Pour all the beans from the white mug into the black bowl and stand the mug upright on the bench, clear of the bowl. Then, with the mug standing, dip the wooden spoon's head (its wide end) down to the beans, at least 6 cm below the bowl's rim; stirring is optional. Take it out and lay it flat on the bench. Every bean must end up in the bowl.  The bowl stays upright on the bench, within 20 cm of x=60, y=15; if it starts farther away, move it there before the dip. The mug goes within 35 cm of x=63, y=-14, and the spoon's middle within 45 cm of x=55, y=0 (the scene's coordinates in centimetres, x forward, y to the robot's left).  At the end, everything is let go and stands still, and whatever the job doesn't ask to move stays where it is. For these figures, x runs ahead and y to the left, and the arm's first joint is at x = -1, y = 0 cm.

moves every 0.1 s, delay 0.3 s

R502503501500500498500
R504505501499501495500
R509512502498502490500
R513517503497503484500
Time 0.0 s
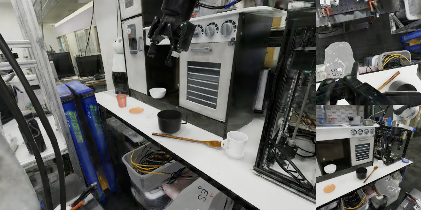C521 R501513359462592500448479583087e431440290

R516523504495504479494
R517526504495504474494
R518528503495504472492
R518529502496504471500
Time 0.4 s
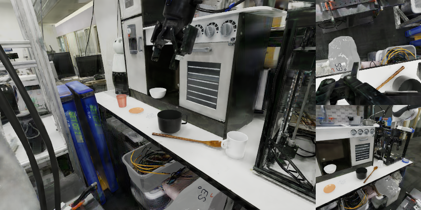C521 R504516360469595499448484584087e430440290

R519530502497504470494
R520531501498503470500
R522532501499503470493
R523533500500503470500
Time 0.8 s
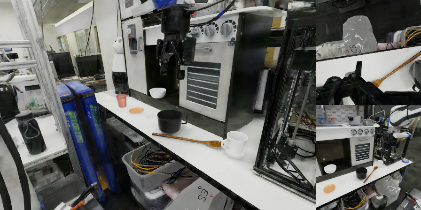C521 R511525363494600494449502586078e426441289

R525534501501503471493
R526535502502502471500
R518524500502501479500
R519526502504501481495
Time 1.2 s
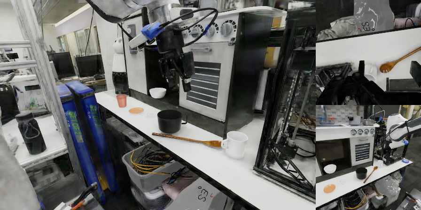C521 R519536366523597493454517587071e422441288

R523527505505501481495
R520521504504501485500
R519527505505501486500
R521528508506501486500
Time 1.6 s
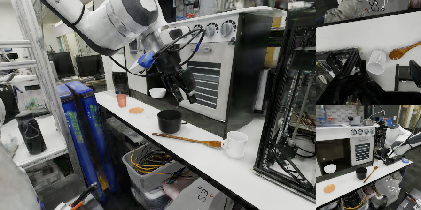C521 R525545367545589494460525588065e421441291

R523529509508501486500
R522532510509501488500
R522532510510501490495
R523529513511501491495
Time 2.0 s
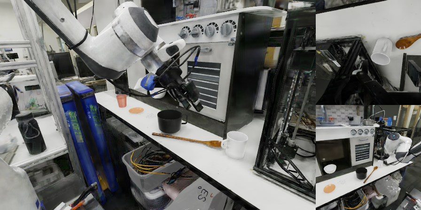C521 R531552368559581498466528590062e424441297

R526528516513501491500
R527528518514502491500
R529531518515503492500
R530530517514504492500
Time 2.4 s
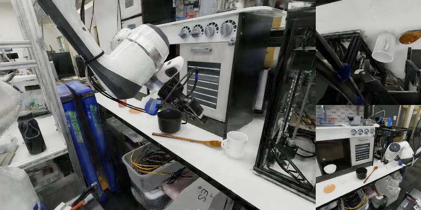C521 R536561368569573503470524592057e434441303

R527526516512503493500
R524522516511503494500
R521518514510502495500
R518514513509502496500
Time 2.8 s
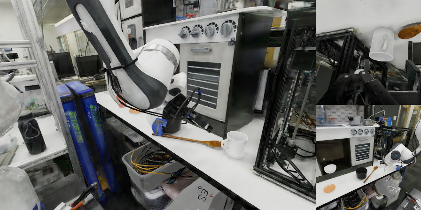C521 R542570370574566510474514596057e446443307

R516511511507501496500
R514508509506501496500
R512504508504501497500
R511504507504501497500
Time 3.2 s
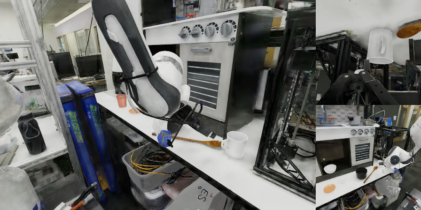C521 R546576372577562514477506597057e454445310

R511503507504501497500
R511505507504500496500
R510505507504500497500
R509503506503500497500
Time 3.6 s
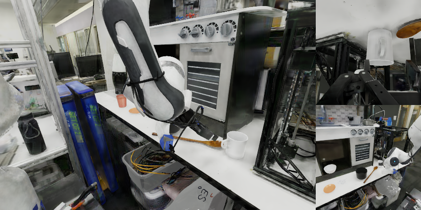C521 R548578373578560515479503598057e458447311

R508501506502500498500
R507499506
R506498505
R506497505
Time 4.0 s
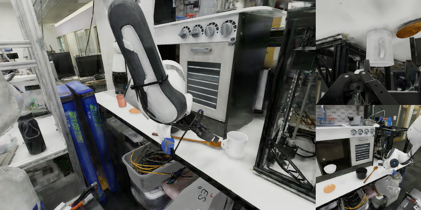C521 R549580374579559516480501598057e460448312

R505497504
R505498503
R503499502
R502500501
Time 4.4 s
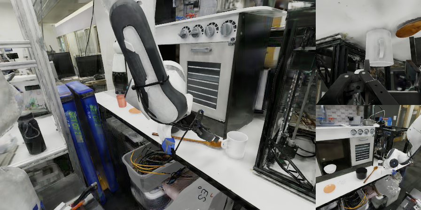C521 R550580374580558516480500598057e461448312

hold
hold
hold
hold
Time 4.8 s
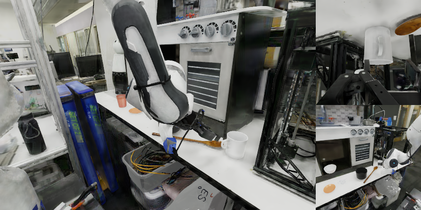C521 R551579375580557517479500598057e462448312

R503506499
R507511498
R516520499
R524528500
R529530502
R532531504
R527526504
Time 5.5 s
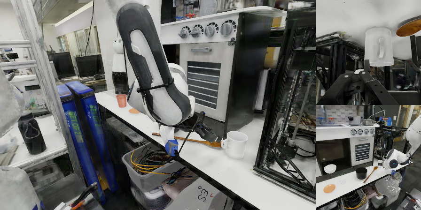C521 R553582375581557517479500598057e464450312

R521520504e528518499
R513512502e518512497
R507506501
R503502500
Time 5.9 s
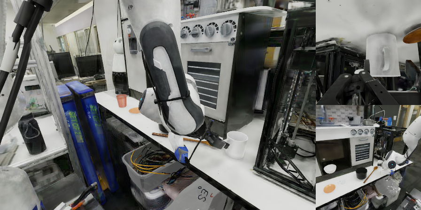C521 R561589376580557517480499598057e474455314

hold
R500500500498499500460
R500500499498499500460
R500500499498500500460
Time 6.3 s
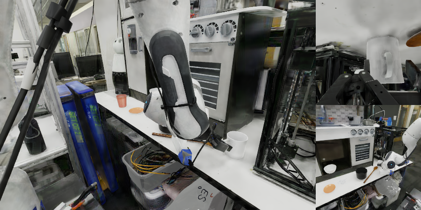C521 R563591377580557517480498598057e478458313

R500501498499500500460
R500501499500501500463
R500501499500501500473
R499496499500501500482
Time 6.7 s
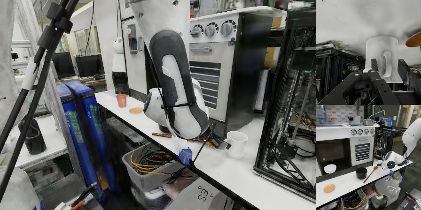C521 R563591377580557517479500598032e478458313

R498492498500501500490
R497481497500501500490
R495471496500501500490
R493457495
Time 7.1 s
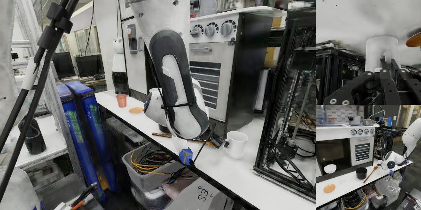C521 R563591377580557517479500598009e477458313

R492445493e458471485
R491443492e455470485
R490447490
R490462490
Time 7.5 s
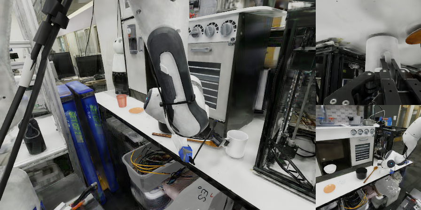C521 R563588377580558517480500598009e476456312

R490474492
R491482494
R492486496
R494486496
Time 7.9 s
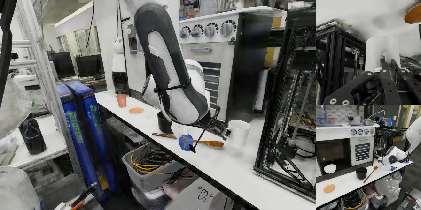C521 R563578376580557517480500598009e469451309

R495486497
R497487497
R498491498
R499496499
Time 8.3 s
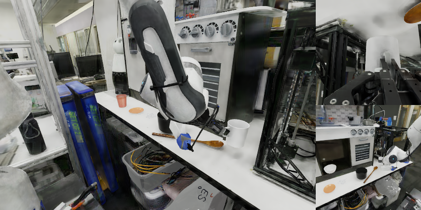C521 R561576375580558517480500598009e467450309

hold
R501504501
R502504501
R502504502
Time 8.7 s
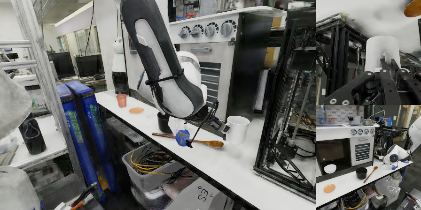C521 R560573374581557517480500598009e463448308

R502504502
R502504502
R502504502
R502503502
R503502502
R503501502
R503500502
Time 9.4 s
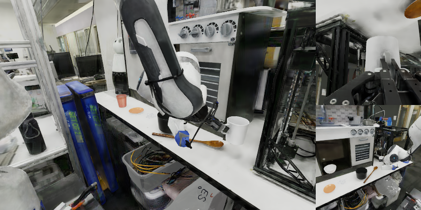C521 R560573374580557516480500598009e463448308

R503499502
R502499501
hold
hold
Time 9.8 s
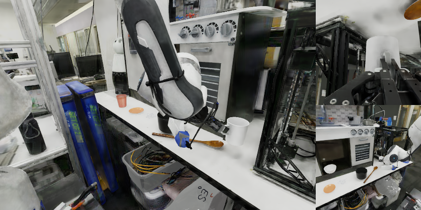C521 R560574374580558516480500598009e464449309

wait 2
R499498501498498499490
R498496501496496498490
R496491504491491495490
R493487507487487493490
R488482511484484491490
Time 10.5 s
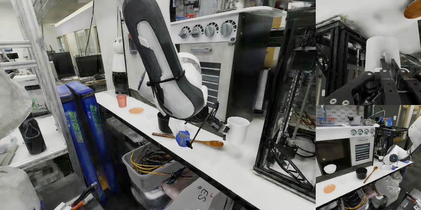C521 R561574375580557517480500598009e464449309

R483479514482482489490
R477476517480482487490
R471476518480481486490
R466477520479482486490
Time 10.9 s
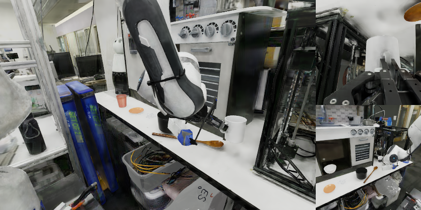C521 R560573377580556519469512594009e463449309

R463479521479482485490
R461480522479483485490
R460482522479484485490
R459483522479485485490
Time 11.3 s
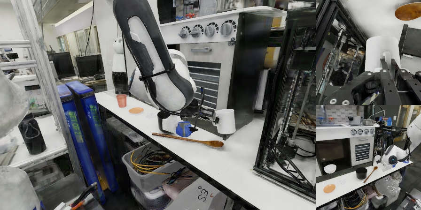C521 R553569385582552524455532583009e459447311

R459484522479486484490
R460485522479486484490
R460486522479486484490
R462487521479487484490
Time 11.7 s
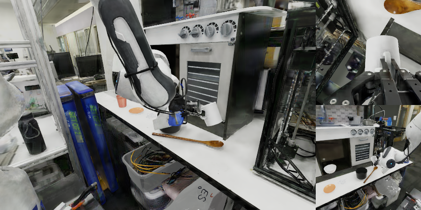C521 R542566394583547530447553566009e454446313

R464488520479487484490
R467489518479487483490
R470490516479487483490
R474492513480488483490
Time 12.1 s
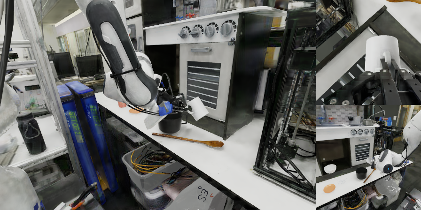C521 R531564404584541534447572545009e451446315

R478494510480489483490
R483497507480489483490
R486499505479489483490
R490501504479489483490
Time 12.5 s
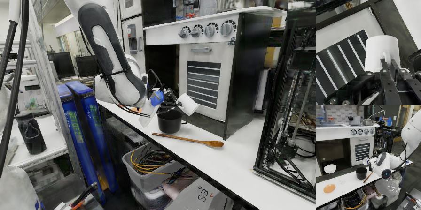C521 R523562411585535539454586522009e449446317

R493502504479488482490
R495503505480487481490
R497504505480487481490
R497504505480488481490
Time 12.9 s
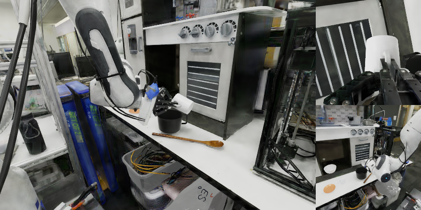C521 R519562413586531541466594499009e449446319

R496504505480488481490
R495502506480489481490
R493501506481489480490
R491500506481489480490
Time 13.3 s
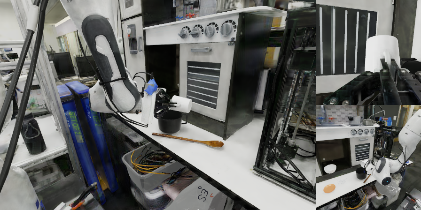C521 R518563415585525546484596477009e452448321

R490500506481489480490
R489500506481490480490
R489499506481490479490
R488499505482490479490
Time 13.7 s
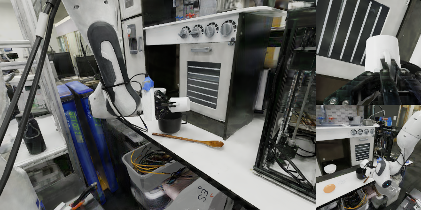C521 R517564417585519550504591458009e454449324

R488500504483491480490
R489501502487493484490e495503510
R489501502487493485490e495503510
R488501502487493485490
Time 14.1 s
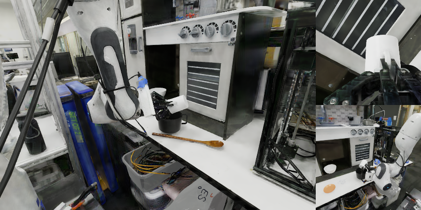C521 R515564419583513554524579443009e455451326

R490500501489494487490
R492500500492495488490
R493500499493496490490
R494500498495496492490
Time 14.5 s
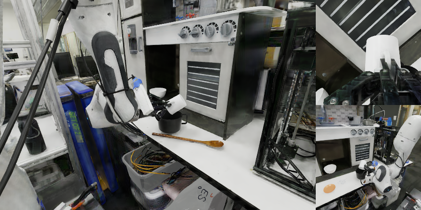C521 R512565421582510557538566435009e455452329

R495500498497497495490
R496500497499497496490
R496499497500498497490
R496499497500498497490
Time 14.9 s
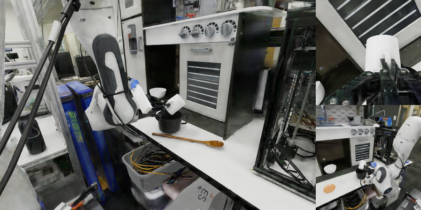C521 R511565422581507558544558432009e455452330

R496500497500498498490
R496500497
R497500498
R499499499
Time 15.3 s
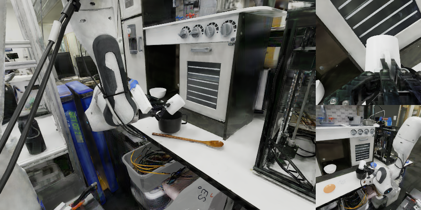C521 R511565421581506559545557432009e455453330

hold
R501498500
hold
hold
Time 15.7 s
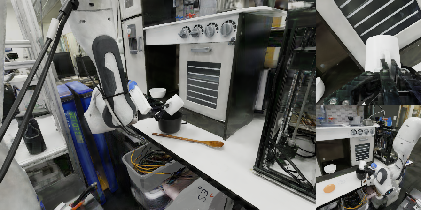C521 R510565421580506560547556432009e455453330

hold
hold
hold
hold
hold
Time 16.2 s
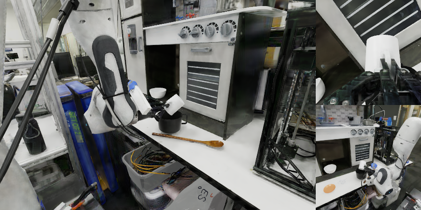C521 R510565421580506560547557432009e455453330

hold
hold
hold
hold
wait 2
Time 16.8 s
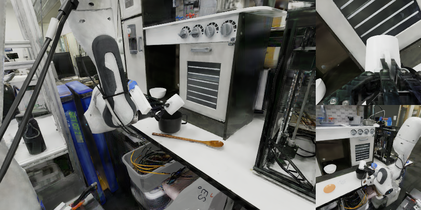C521 R510565421580505560547557432009e455453330

hold
R501501499502501502490
R502501499503502504490
R504500498508505509490
R507499497511507513490
R509499496515510517490
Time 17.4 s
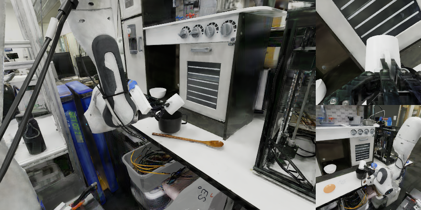C521 R510564421580505560547558433009e455452330

R510498496517511519490
R509498495518512520490
R509499494518513520490
R508500493519513520490
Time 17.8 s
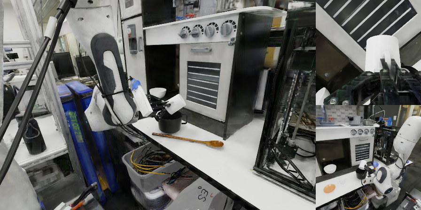C521 R512564420582507557536570438009e454452329

R507500493519514519490
R505501493520514519490
R504501493520514518490
R502500494520514518490
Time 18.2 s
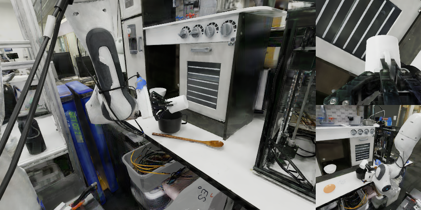C521 R515564418586513550516585450009e453450327

R501499494520514518490
R499498495520515517490
R498496496520515517490
R497495496520515516490
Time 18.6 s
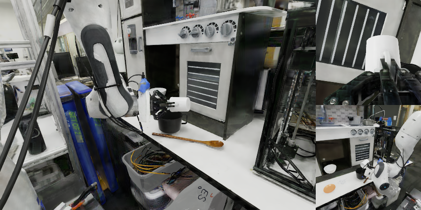C521 R516563415589518542496595468009e452449325

R497495497521515516490
R500496496521516515490
R502498495521516514490
R507500494521516514490
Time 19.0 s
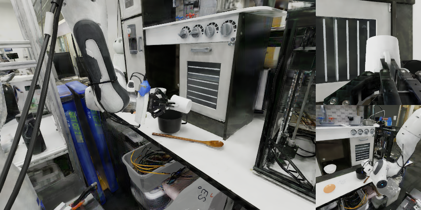C521 R516562413591524535478597490009e450448324

R512502492521516514490
R518503489521517514490
R522503486521517513490
R527504483521517513490
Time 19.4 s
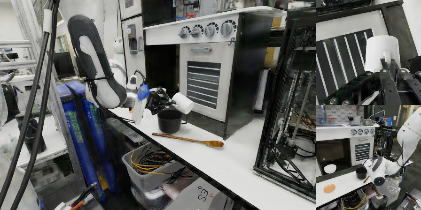C521 R518561411592529527466593515009e448447322

R530504481521517512490
R534505479520518512490
R536506477520518512490
R538507477521518511490
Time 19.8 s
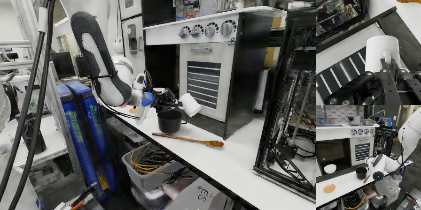C521 R525561406592534520461583540009e449447320

R539508477521518511490
R527507485515513508490
R527510486515513508490
R528512486516514508490
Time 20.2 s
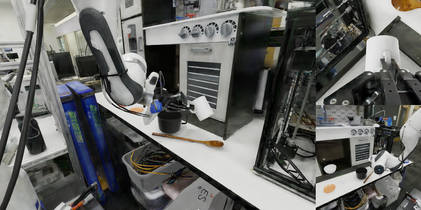C521 R536562398591539512463568563009e452447318

R522512491513511507490
R527516488514513508490
R530519487516514508490
R533523486518517509490
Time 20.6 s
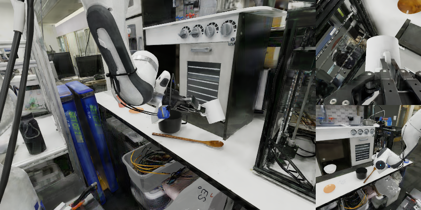C521 R545563391591542507469554578009e454447316

R536526485520518509490
R534530487520519509490
R531532489521519509490e533517508
R525535493521520509490e532518509
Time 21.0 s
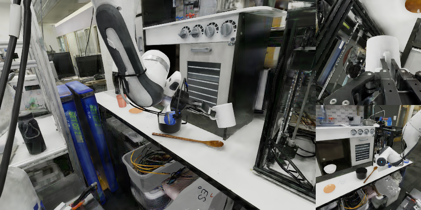C521 R553564385589545501479539589009e458448315

R521536496521520508490
R515540501519519507490
R511544504516516506490
R507539506511512506490
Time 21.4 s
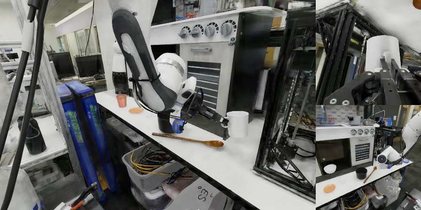C521 R562570379586550495495518598009e464451315

R505538506506508505490
R504534506503505504490
R503531506502504503490
R503528505501503502490
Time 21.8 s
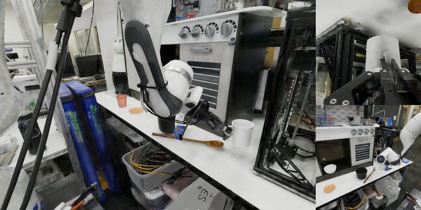C521 R565578378583555492508502600009e470454317

R503525505
R503522506
R504520506
R504519506
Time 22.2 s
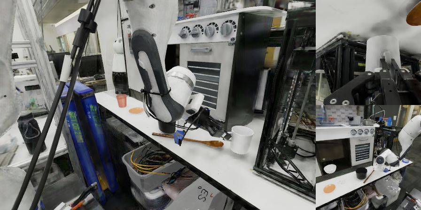C521 R565584378581557491512499599009e474457318

R504519506
R504518506
R503516506
R503513506
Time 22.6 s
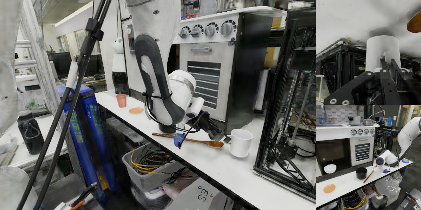C521 R565587378581558490513498599009e476459319

R503511506
R503510505
R503509505
R502509505
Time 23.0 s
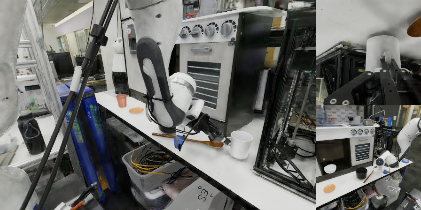C521 R565589378581558490513498599009e477460320

R502508504
R502505502
R501502500
R499502499
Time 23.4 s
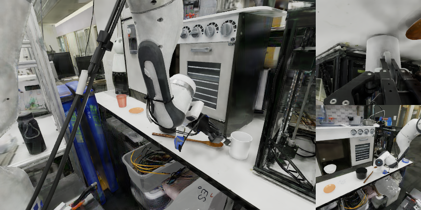C521 R566590379581557490513499599009e478461321

R498502498
R498501498
R498501498
R498501498
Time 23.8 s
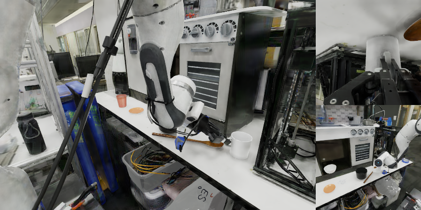C521 R567591379582557490513500599009e479462321

R498501498
R498501498
R498501498
R498501498
R498501498
R498501498
R498501498
R498501498
R498501498
R498501498
R498501498
R498501498
R498501498
R498501499
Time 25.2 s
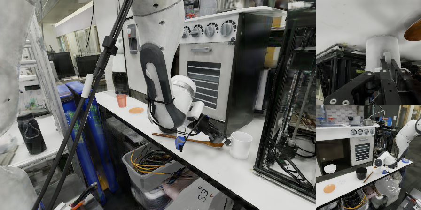C521 R567591379582557490512500599009e479462321

R498500499500501500540
R498499499500501500540
R496495500500501500540
R496489502501501500537
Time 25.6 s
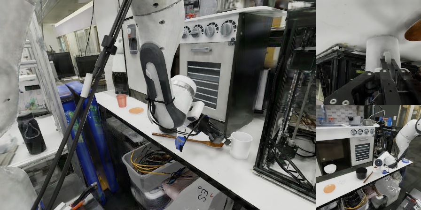C521 R567591379581557490512500599010e479462321

R492476506501501500528
R488466508501501500519
R482455512502501503509
R477449515502502506500
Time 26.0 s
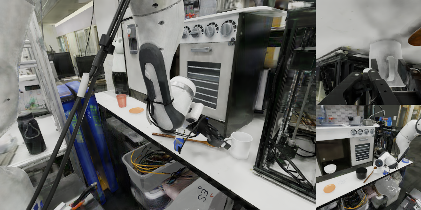C521 R565592378580558489513501599041e478461321

R473451518504503511500
R471455521505504515500
R469465525506505519494
R467474527506505522494
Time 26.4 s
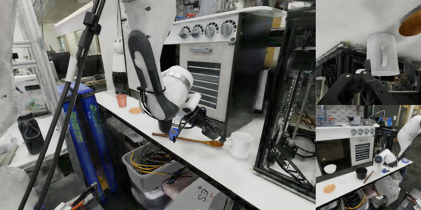C521 R560584380576564489515500599055e473456319

R465484531506505523493
R465491534506505524500
R467497536506505524500
R469502537506505525500
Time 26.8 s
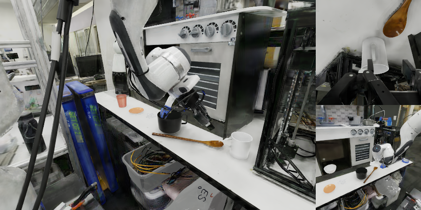C521 R550575387561579489521498598048e465451315

R474510533506505524500
R479517528505505523500
R484521523503505520500
R488522520502504517500
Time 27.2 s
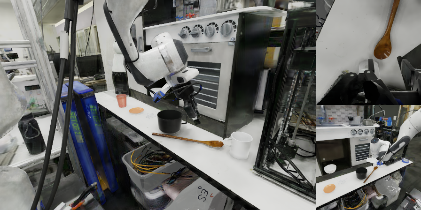C521 R539574395539592493527496596046e464450315

R491519518501503515500
R492516516501502513500
R493512515500502511500e518514507
R493510513500502510500e515512507
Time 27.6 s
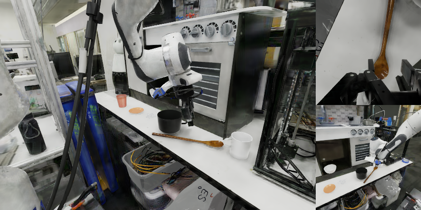C521 R534580399523597496531496595046e469453315

R494506512499501508500
R495506511499501507500
R495507510499501507500
R495508510498501507500
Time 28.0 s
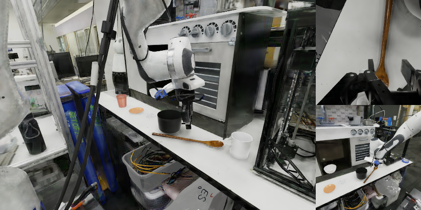C521 R532584401514599499533497594046e473455315

R496506509498501506500
R498504508498501505500
R498501508498501504500
R498500507498501504500
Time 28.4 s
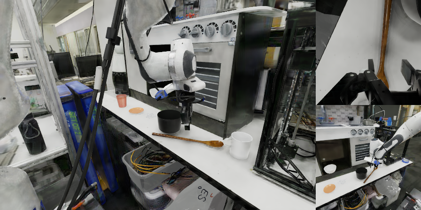C521 R531586401510599500534497594046e475457315

R498500506497500503500
R498500506497500503500
R498500506498500503500
R497501505
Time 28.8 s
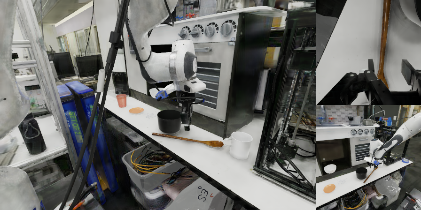C521 R531586402509600500534497594046e476457316

R498501503
hold
hold
hold
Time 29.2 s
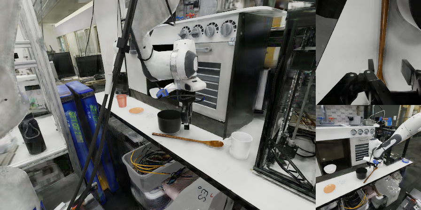C521 R531586403507600498535499594046e477458317

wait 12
R500499498
R500506498
R500513497500501499500
R500527497
R502540498
R505548500
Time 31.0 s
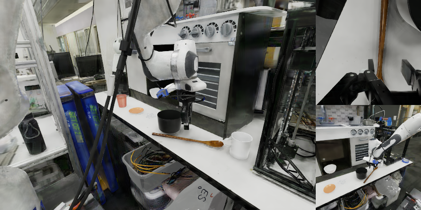C521 R531587404506600498535500594046e478459317

R505553503
R505545506
R505536508
R506523509
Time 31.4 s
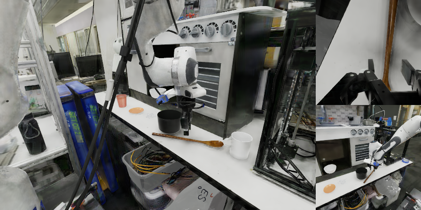C521 R530594401505600496535501594046e480461318

R507514510501501498500
R508510510501501497500
R508509509501501497500
R507509508501501497460
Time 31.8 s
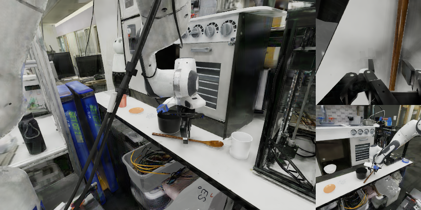C521 R530602400504600497535502594046e484465319

R506510507500501497460
R505510507501501498460
R503508506501501499465
R502505504501500500475
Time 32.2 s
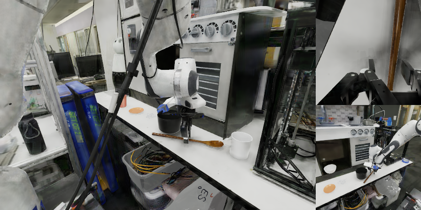C521 R531602401505600497535501594040e484466320

R502501501500500500484
R499494499500500500489
R496488497500500500489
R491473495500500500489
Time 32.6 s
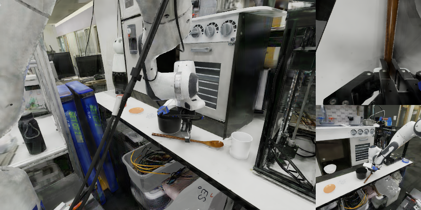C521 R531604403507600497536500593011e485467321

R487459494
R482444491
R477435484
R476440479497499501490e451457483
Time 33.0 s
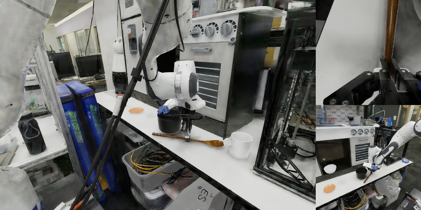C521 R532603404507600498536499593011e484466321

R476448476496499501490e452461486
R479465476496499502490
R481479479496499502490
R483489481496498503490
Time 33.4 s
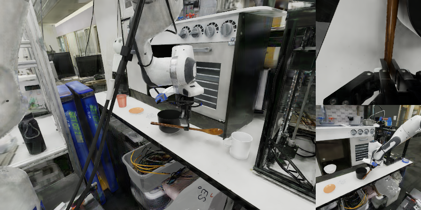C521 R530589406508600501537496593011e478460318

R485494483497498503490
R486494485497499503490
R487493486497499503490
R490492488498499502490
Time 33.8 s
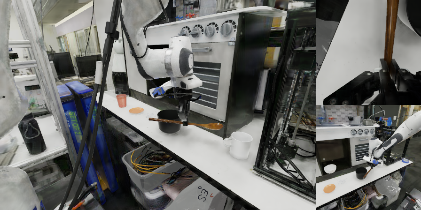C521 R528583404509600500537497593011e472455317

R493492491
R496495494
R498498497
hold
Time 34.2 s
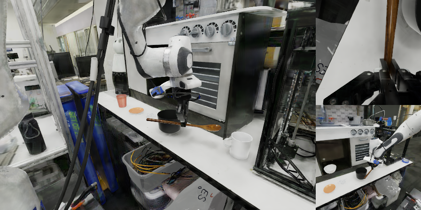C521 R526583401507600498536499593011e471454316

R501502502
R501502503
R502502503
R502502503
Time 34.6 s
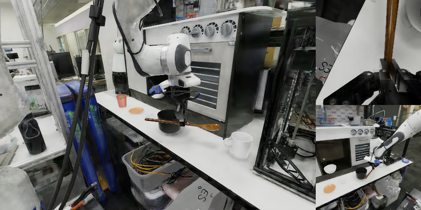C521 R525581399507600497536500593011e469453315

R502502503
R501502503
R501502503
R501502503
R501502503
R502501503
R502501503
R502500503
R502500503
R501500502
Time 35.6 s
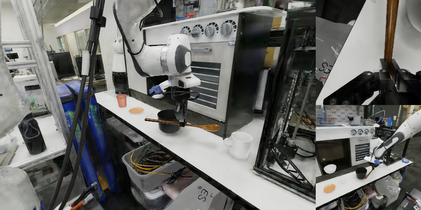C521 R525582399506600497536500593011e469453315

hold
hold
hold
hold
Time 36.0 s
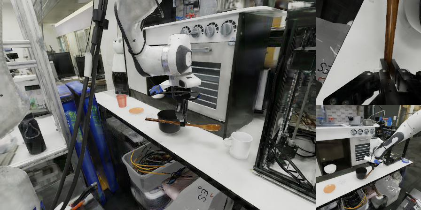C521 R525582400506600498536500593011e470453315

R499495503501501501490
R499490505503503503490
R497479513507506508490
R495469518510509511490
R492462524512511514490
R488458526513512516490
R481458530513512517490
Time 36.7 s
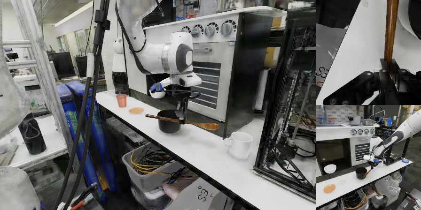C521 R525579403502600502540497592011e470453315

R476459533513512517490
R473464534512512516490
R472468533511511516490
R475475526509509513490
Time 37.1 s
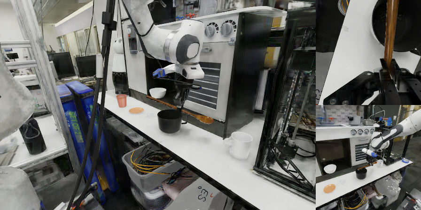C521 R522568413488598519553490585011e470453312

R475478526509509513490e495498500
R475479528509509514490
R478482525509508512490
R477482529510509512490
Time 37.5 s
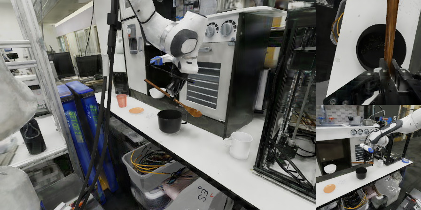C521 R515559424478592533563488577011e469452311

R476482533511510513490
R481486528510509511490
R480488529511510513490
R479490531513512514490
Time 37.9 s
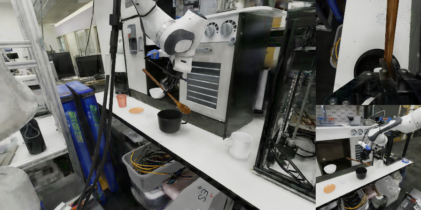C521 R508553433470585543571490570011e469452311

R478494532514514516490e514508498
R478500529515514516490e518511498
R486516518513512515490
R493529507511511513490
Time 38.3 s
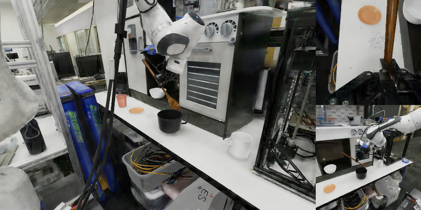C521 R501548443464574557579491561011e471453311

R502541496508508511490
R506544490507506508490
R507541488505504506490
R504529491504503505490
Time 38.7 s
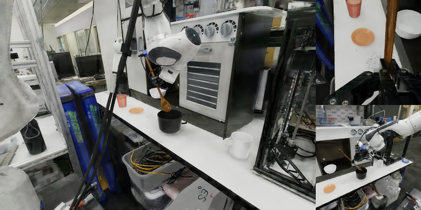C521 R497551449463561570587496550010e478457311

R501523493503503503490
R499519494502502502490
R498517494
R497515494
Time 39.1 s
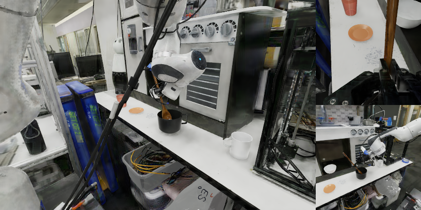C521 R501562447462555574589499546010e488465308

R498514493
R498514493500501501490
R498512493
R498513492e500500500
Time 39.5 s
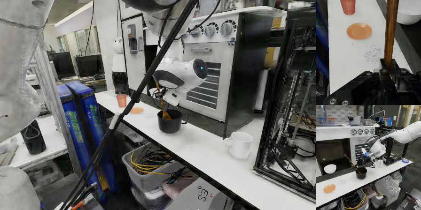C521 R502566446462553576589500545010e491469307

R498513492e499499501
R498514492
R496512493
R495510494
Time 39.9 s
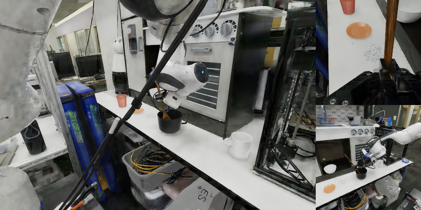C521 R502568445462552577589500545010e493471307

R495508495
R495507495
R495507495
R496507496
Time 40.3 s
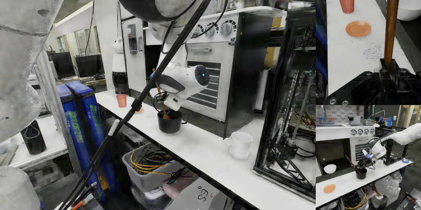C521 R503569445462551577590500544010e493471306

R497505497
R499502498
hold
R500500498
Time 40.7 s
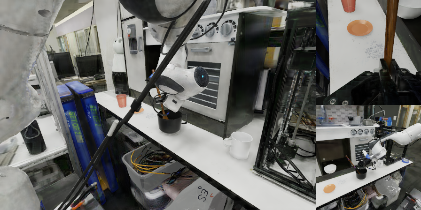C521 R501571444461551577589501545010e493471307

R500500498
R500500498
hold
hold
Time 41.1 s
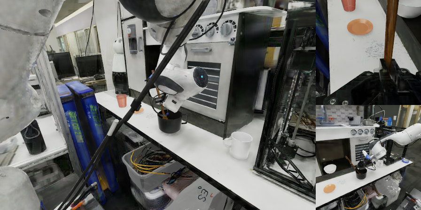C521 R501571444462552576590500545010e493471307

hold
hold
hold
hold
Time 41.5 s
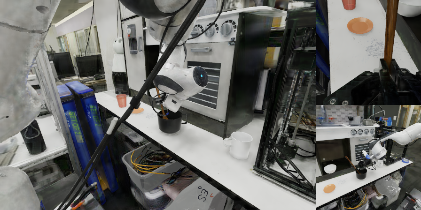C521 R501571444462553576589500545011e492470307

R499492503
R498485505499500500490
R494466512498500499490
R489449518496499498490
R488437518494498496490
R489433514491496494490
R501448494487494491490
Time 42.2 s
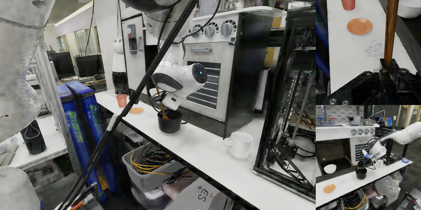C521 R501568445463554576590500544011e490468308

R512464475484493489490
R516482470486494492490
R522496462487495493490
R524505460488494494490
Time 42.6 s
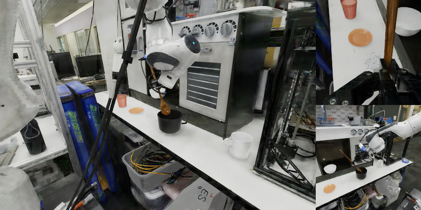C521 R498551449465561571588496547011e477457311

R526510456487494494490
R519509465489495496490e491495498
R518510464489495496490e492496498
R518510462489495496490
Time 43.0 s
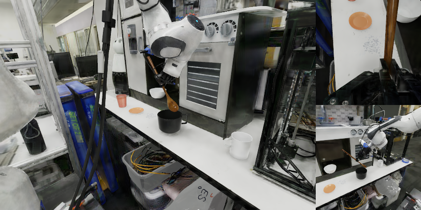C521 R505548440469573562586493551011e467451311

R521513458488494495490
R515511466490495496490
R516514464490495496490
R517516462489495496490
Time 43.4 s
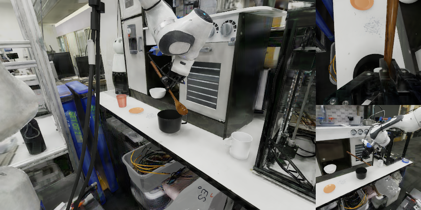C521 R512550430472579554584493554011e464449310

R520519456487494495490
R515517463489495497490
R515518462489495496490
R515520461489495496490
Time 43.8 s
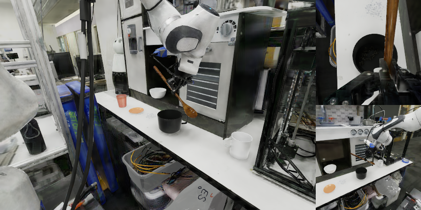C521 R518553421476585547582492557011e463448309

R518523456487494495490
R513520463489495497490
R513523463489495497490
R514525462489495496490
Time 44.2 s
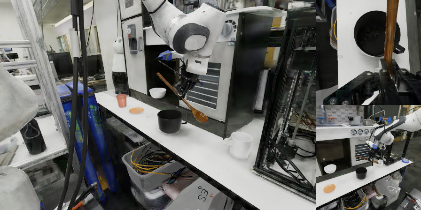C521 R525556412480590539579491561011e463448309

R516529457487495495490e506503501
R512525466489496496490
R512528467489495495490
R512532468488494494490
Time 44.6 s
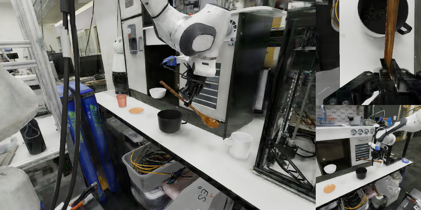C521 R531561403484594531577492564011e463448308

R514537464487494493490
R511533473490496495490
R510538476490496495490
R510544478490495494490
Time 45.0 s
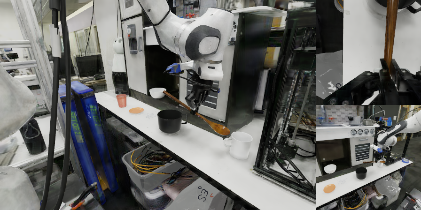C521 R535566393489597521574494567011e464449308

R511552477488494493490
R507545484491495495490
R505549487492495496490
R504552490492495496490
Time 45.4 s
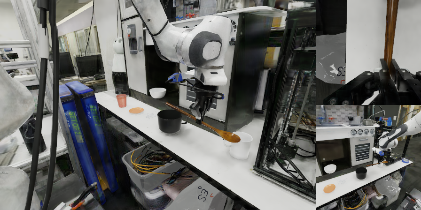C521 R539573385496599510572496570010e465449309

R503554489491495495490
R501549493493495497490
R499546496495496498490
R499541498497496499490
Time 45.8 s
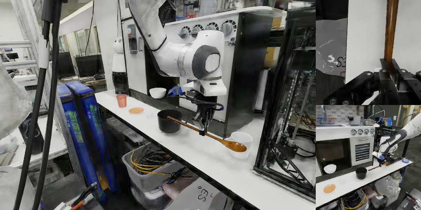C521 R542583380502600502569497572010e469452310

R500538498497497499490
R499536499497497500490
R498533499498497500490
R498531501498497501490
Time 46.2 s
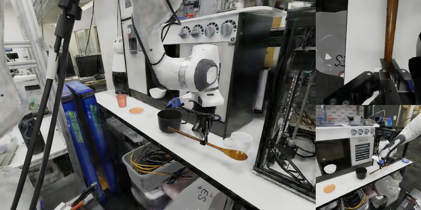C521 R542591378505600497568498573010e473455313

R499527501498497501490
R499526501499497501490e514513509
R499526502499497500490e514513509
R499527502499497501490
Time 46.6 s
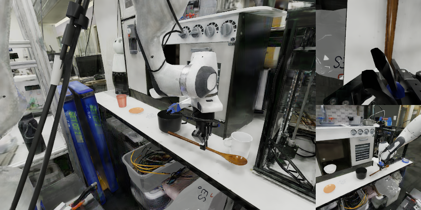C521 R542596377506600496568499574010e475456314

R497526503499497501490
R498524502499497501490
R498522502499497501490
R499520501499497501490
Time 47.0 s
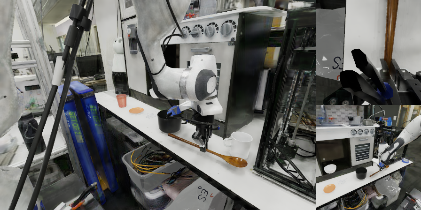C521 R542598377506600496567499574010e476457315

R499519501499497501490
R499519501499497501490
R499517502
R500513502
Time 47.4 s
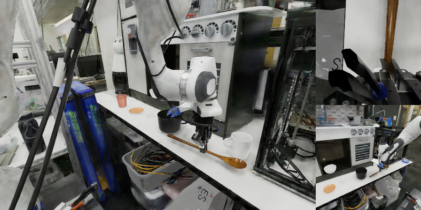C521 R542599377506600496567499574010e477458316

R501507502
R502501501
hold
hold
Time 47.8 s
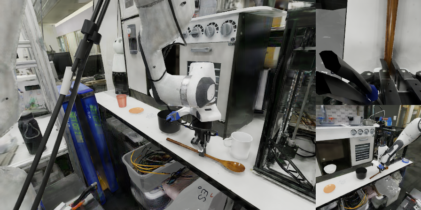C521 R541604378506600495565500576011e479460317

R499499499
R499499498
R499499499
R499499499
R498499499
R498499499
R498499500
R498499500
R498499500
R498499500
R498499499
R499499499
R499499498
R499499498
R499498498499500500533
R498497499499500500533
R498493499499500500533
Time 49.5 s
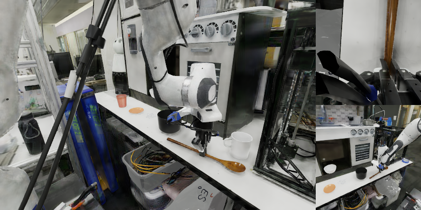C521 R542604378506600496565499576011e480461317

R499489499499500500524
R499479498499501500515
R499470497499501500507
R496458495
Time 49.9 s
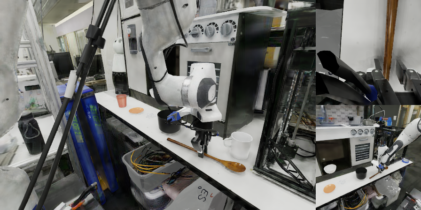C521 R542604378506600496565499576033e480460317

R493449493
R487442488
R482438484
R476437478500499502518
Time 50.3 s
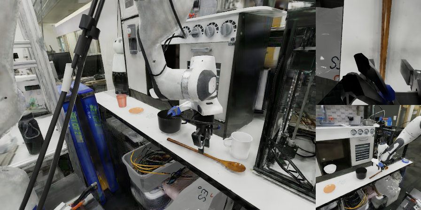C521 R543597378507600495566499575044e476457315

R471437474500499502518
R469444472500499501534
R469450472501499501525
R473462477501498501523
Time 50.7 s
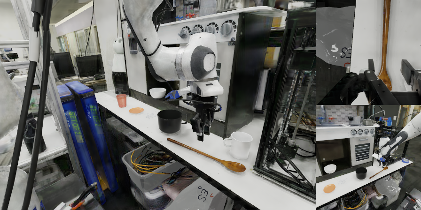C521 R540581375506600495567500575050e465450311

R478471482501498501515
R485482489501499501506
R490490495
R493495499502499502500
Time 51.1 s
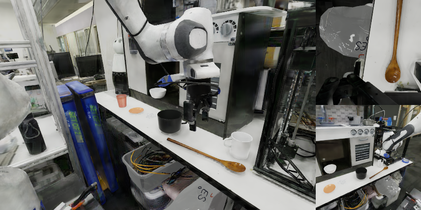C521 R534567368507600494567500575084e449444307

R495497502503499502500
R496497503503499502500
R498496502502499502500
R499496501
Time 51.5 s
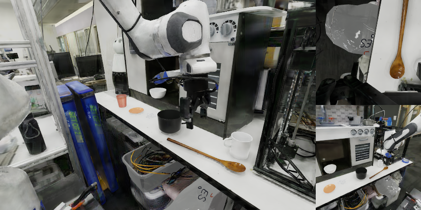C521 R532565365507599493566501575087e444442306

R499497501
R500498501
hold
hold
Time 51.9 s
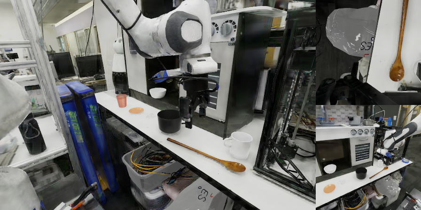C521 R531564366505600495566500575087e443442306

hold
hold
hold
hold
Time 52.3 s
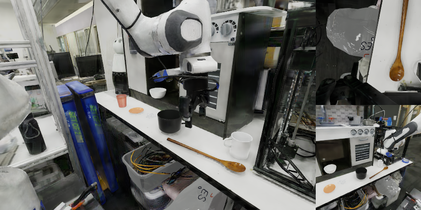C521 R531564366505600495566500575087e443442306

hold
hold
hold
hold
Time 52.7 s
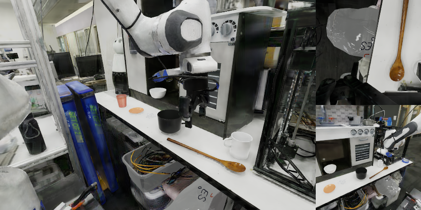C521 R531564366505600495566500575087e443442306

hold
hold
hold
hold
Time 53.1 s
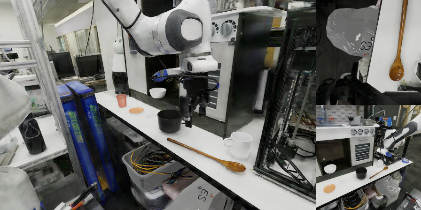C521 R531563366505600495566500575087e443442306

done
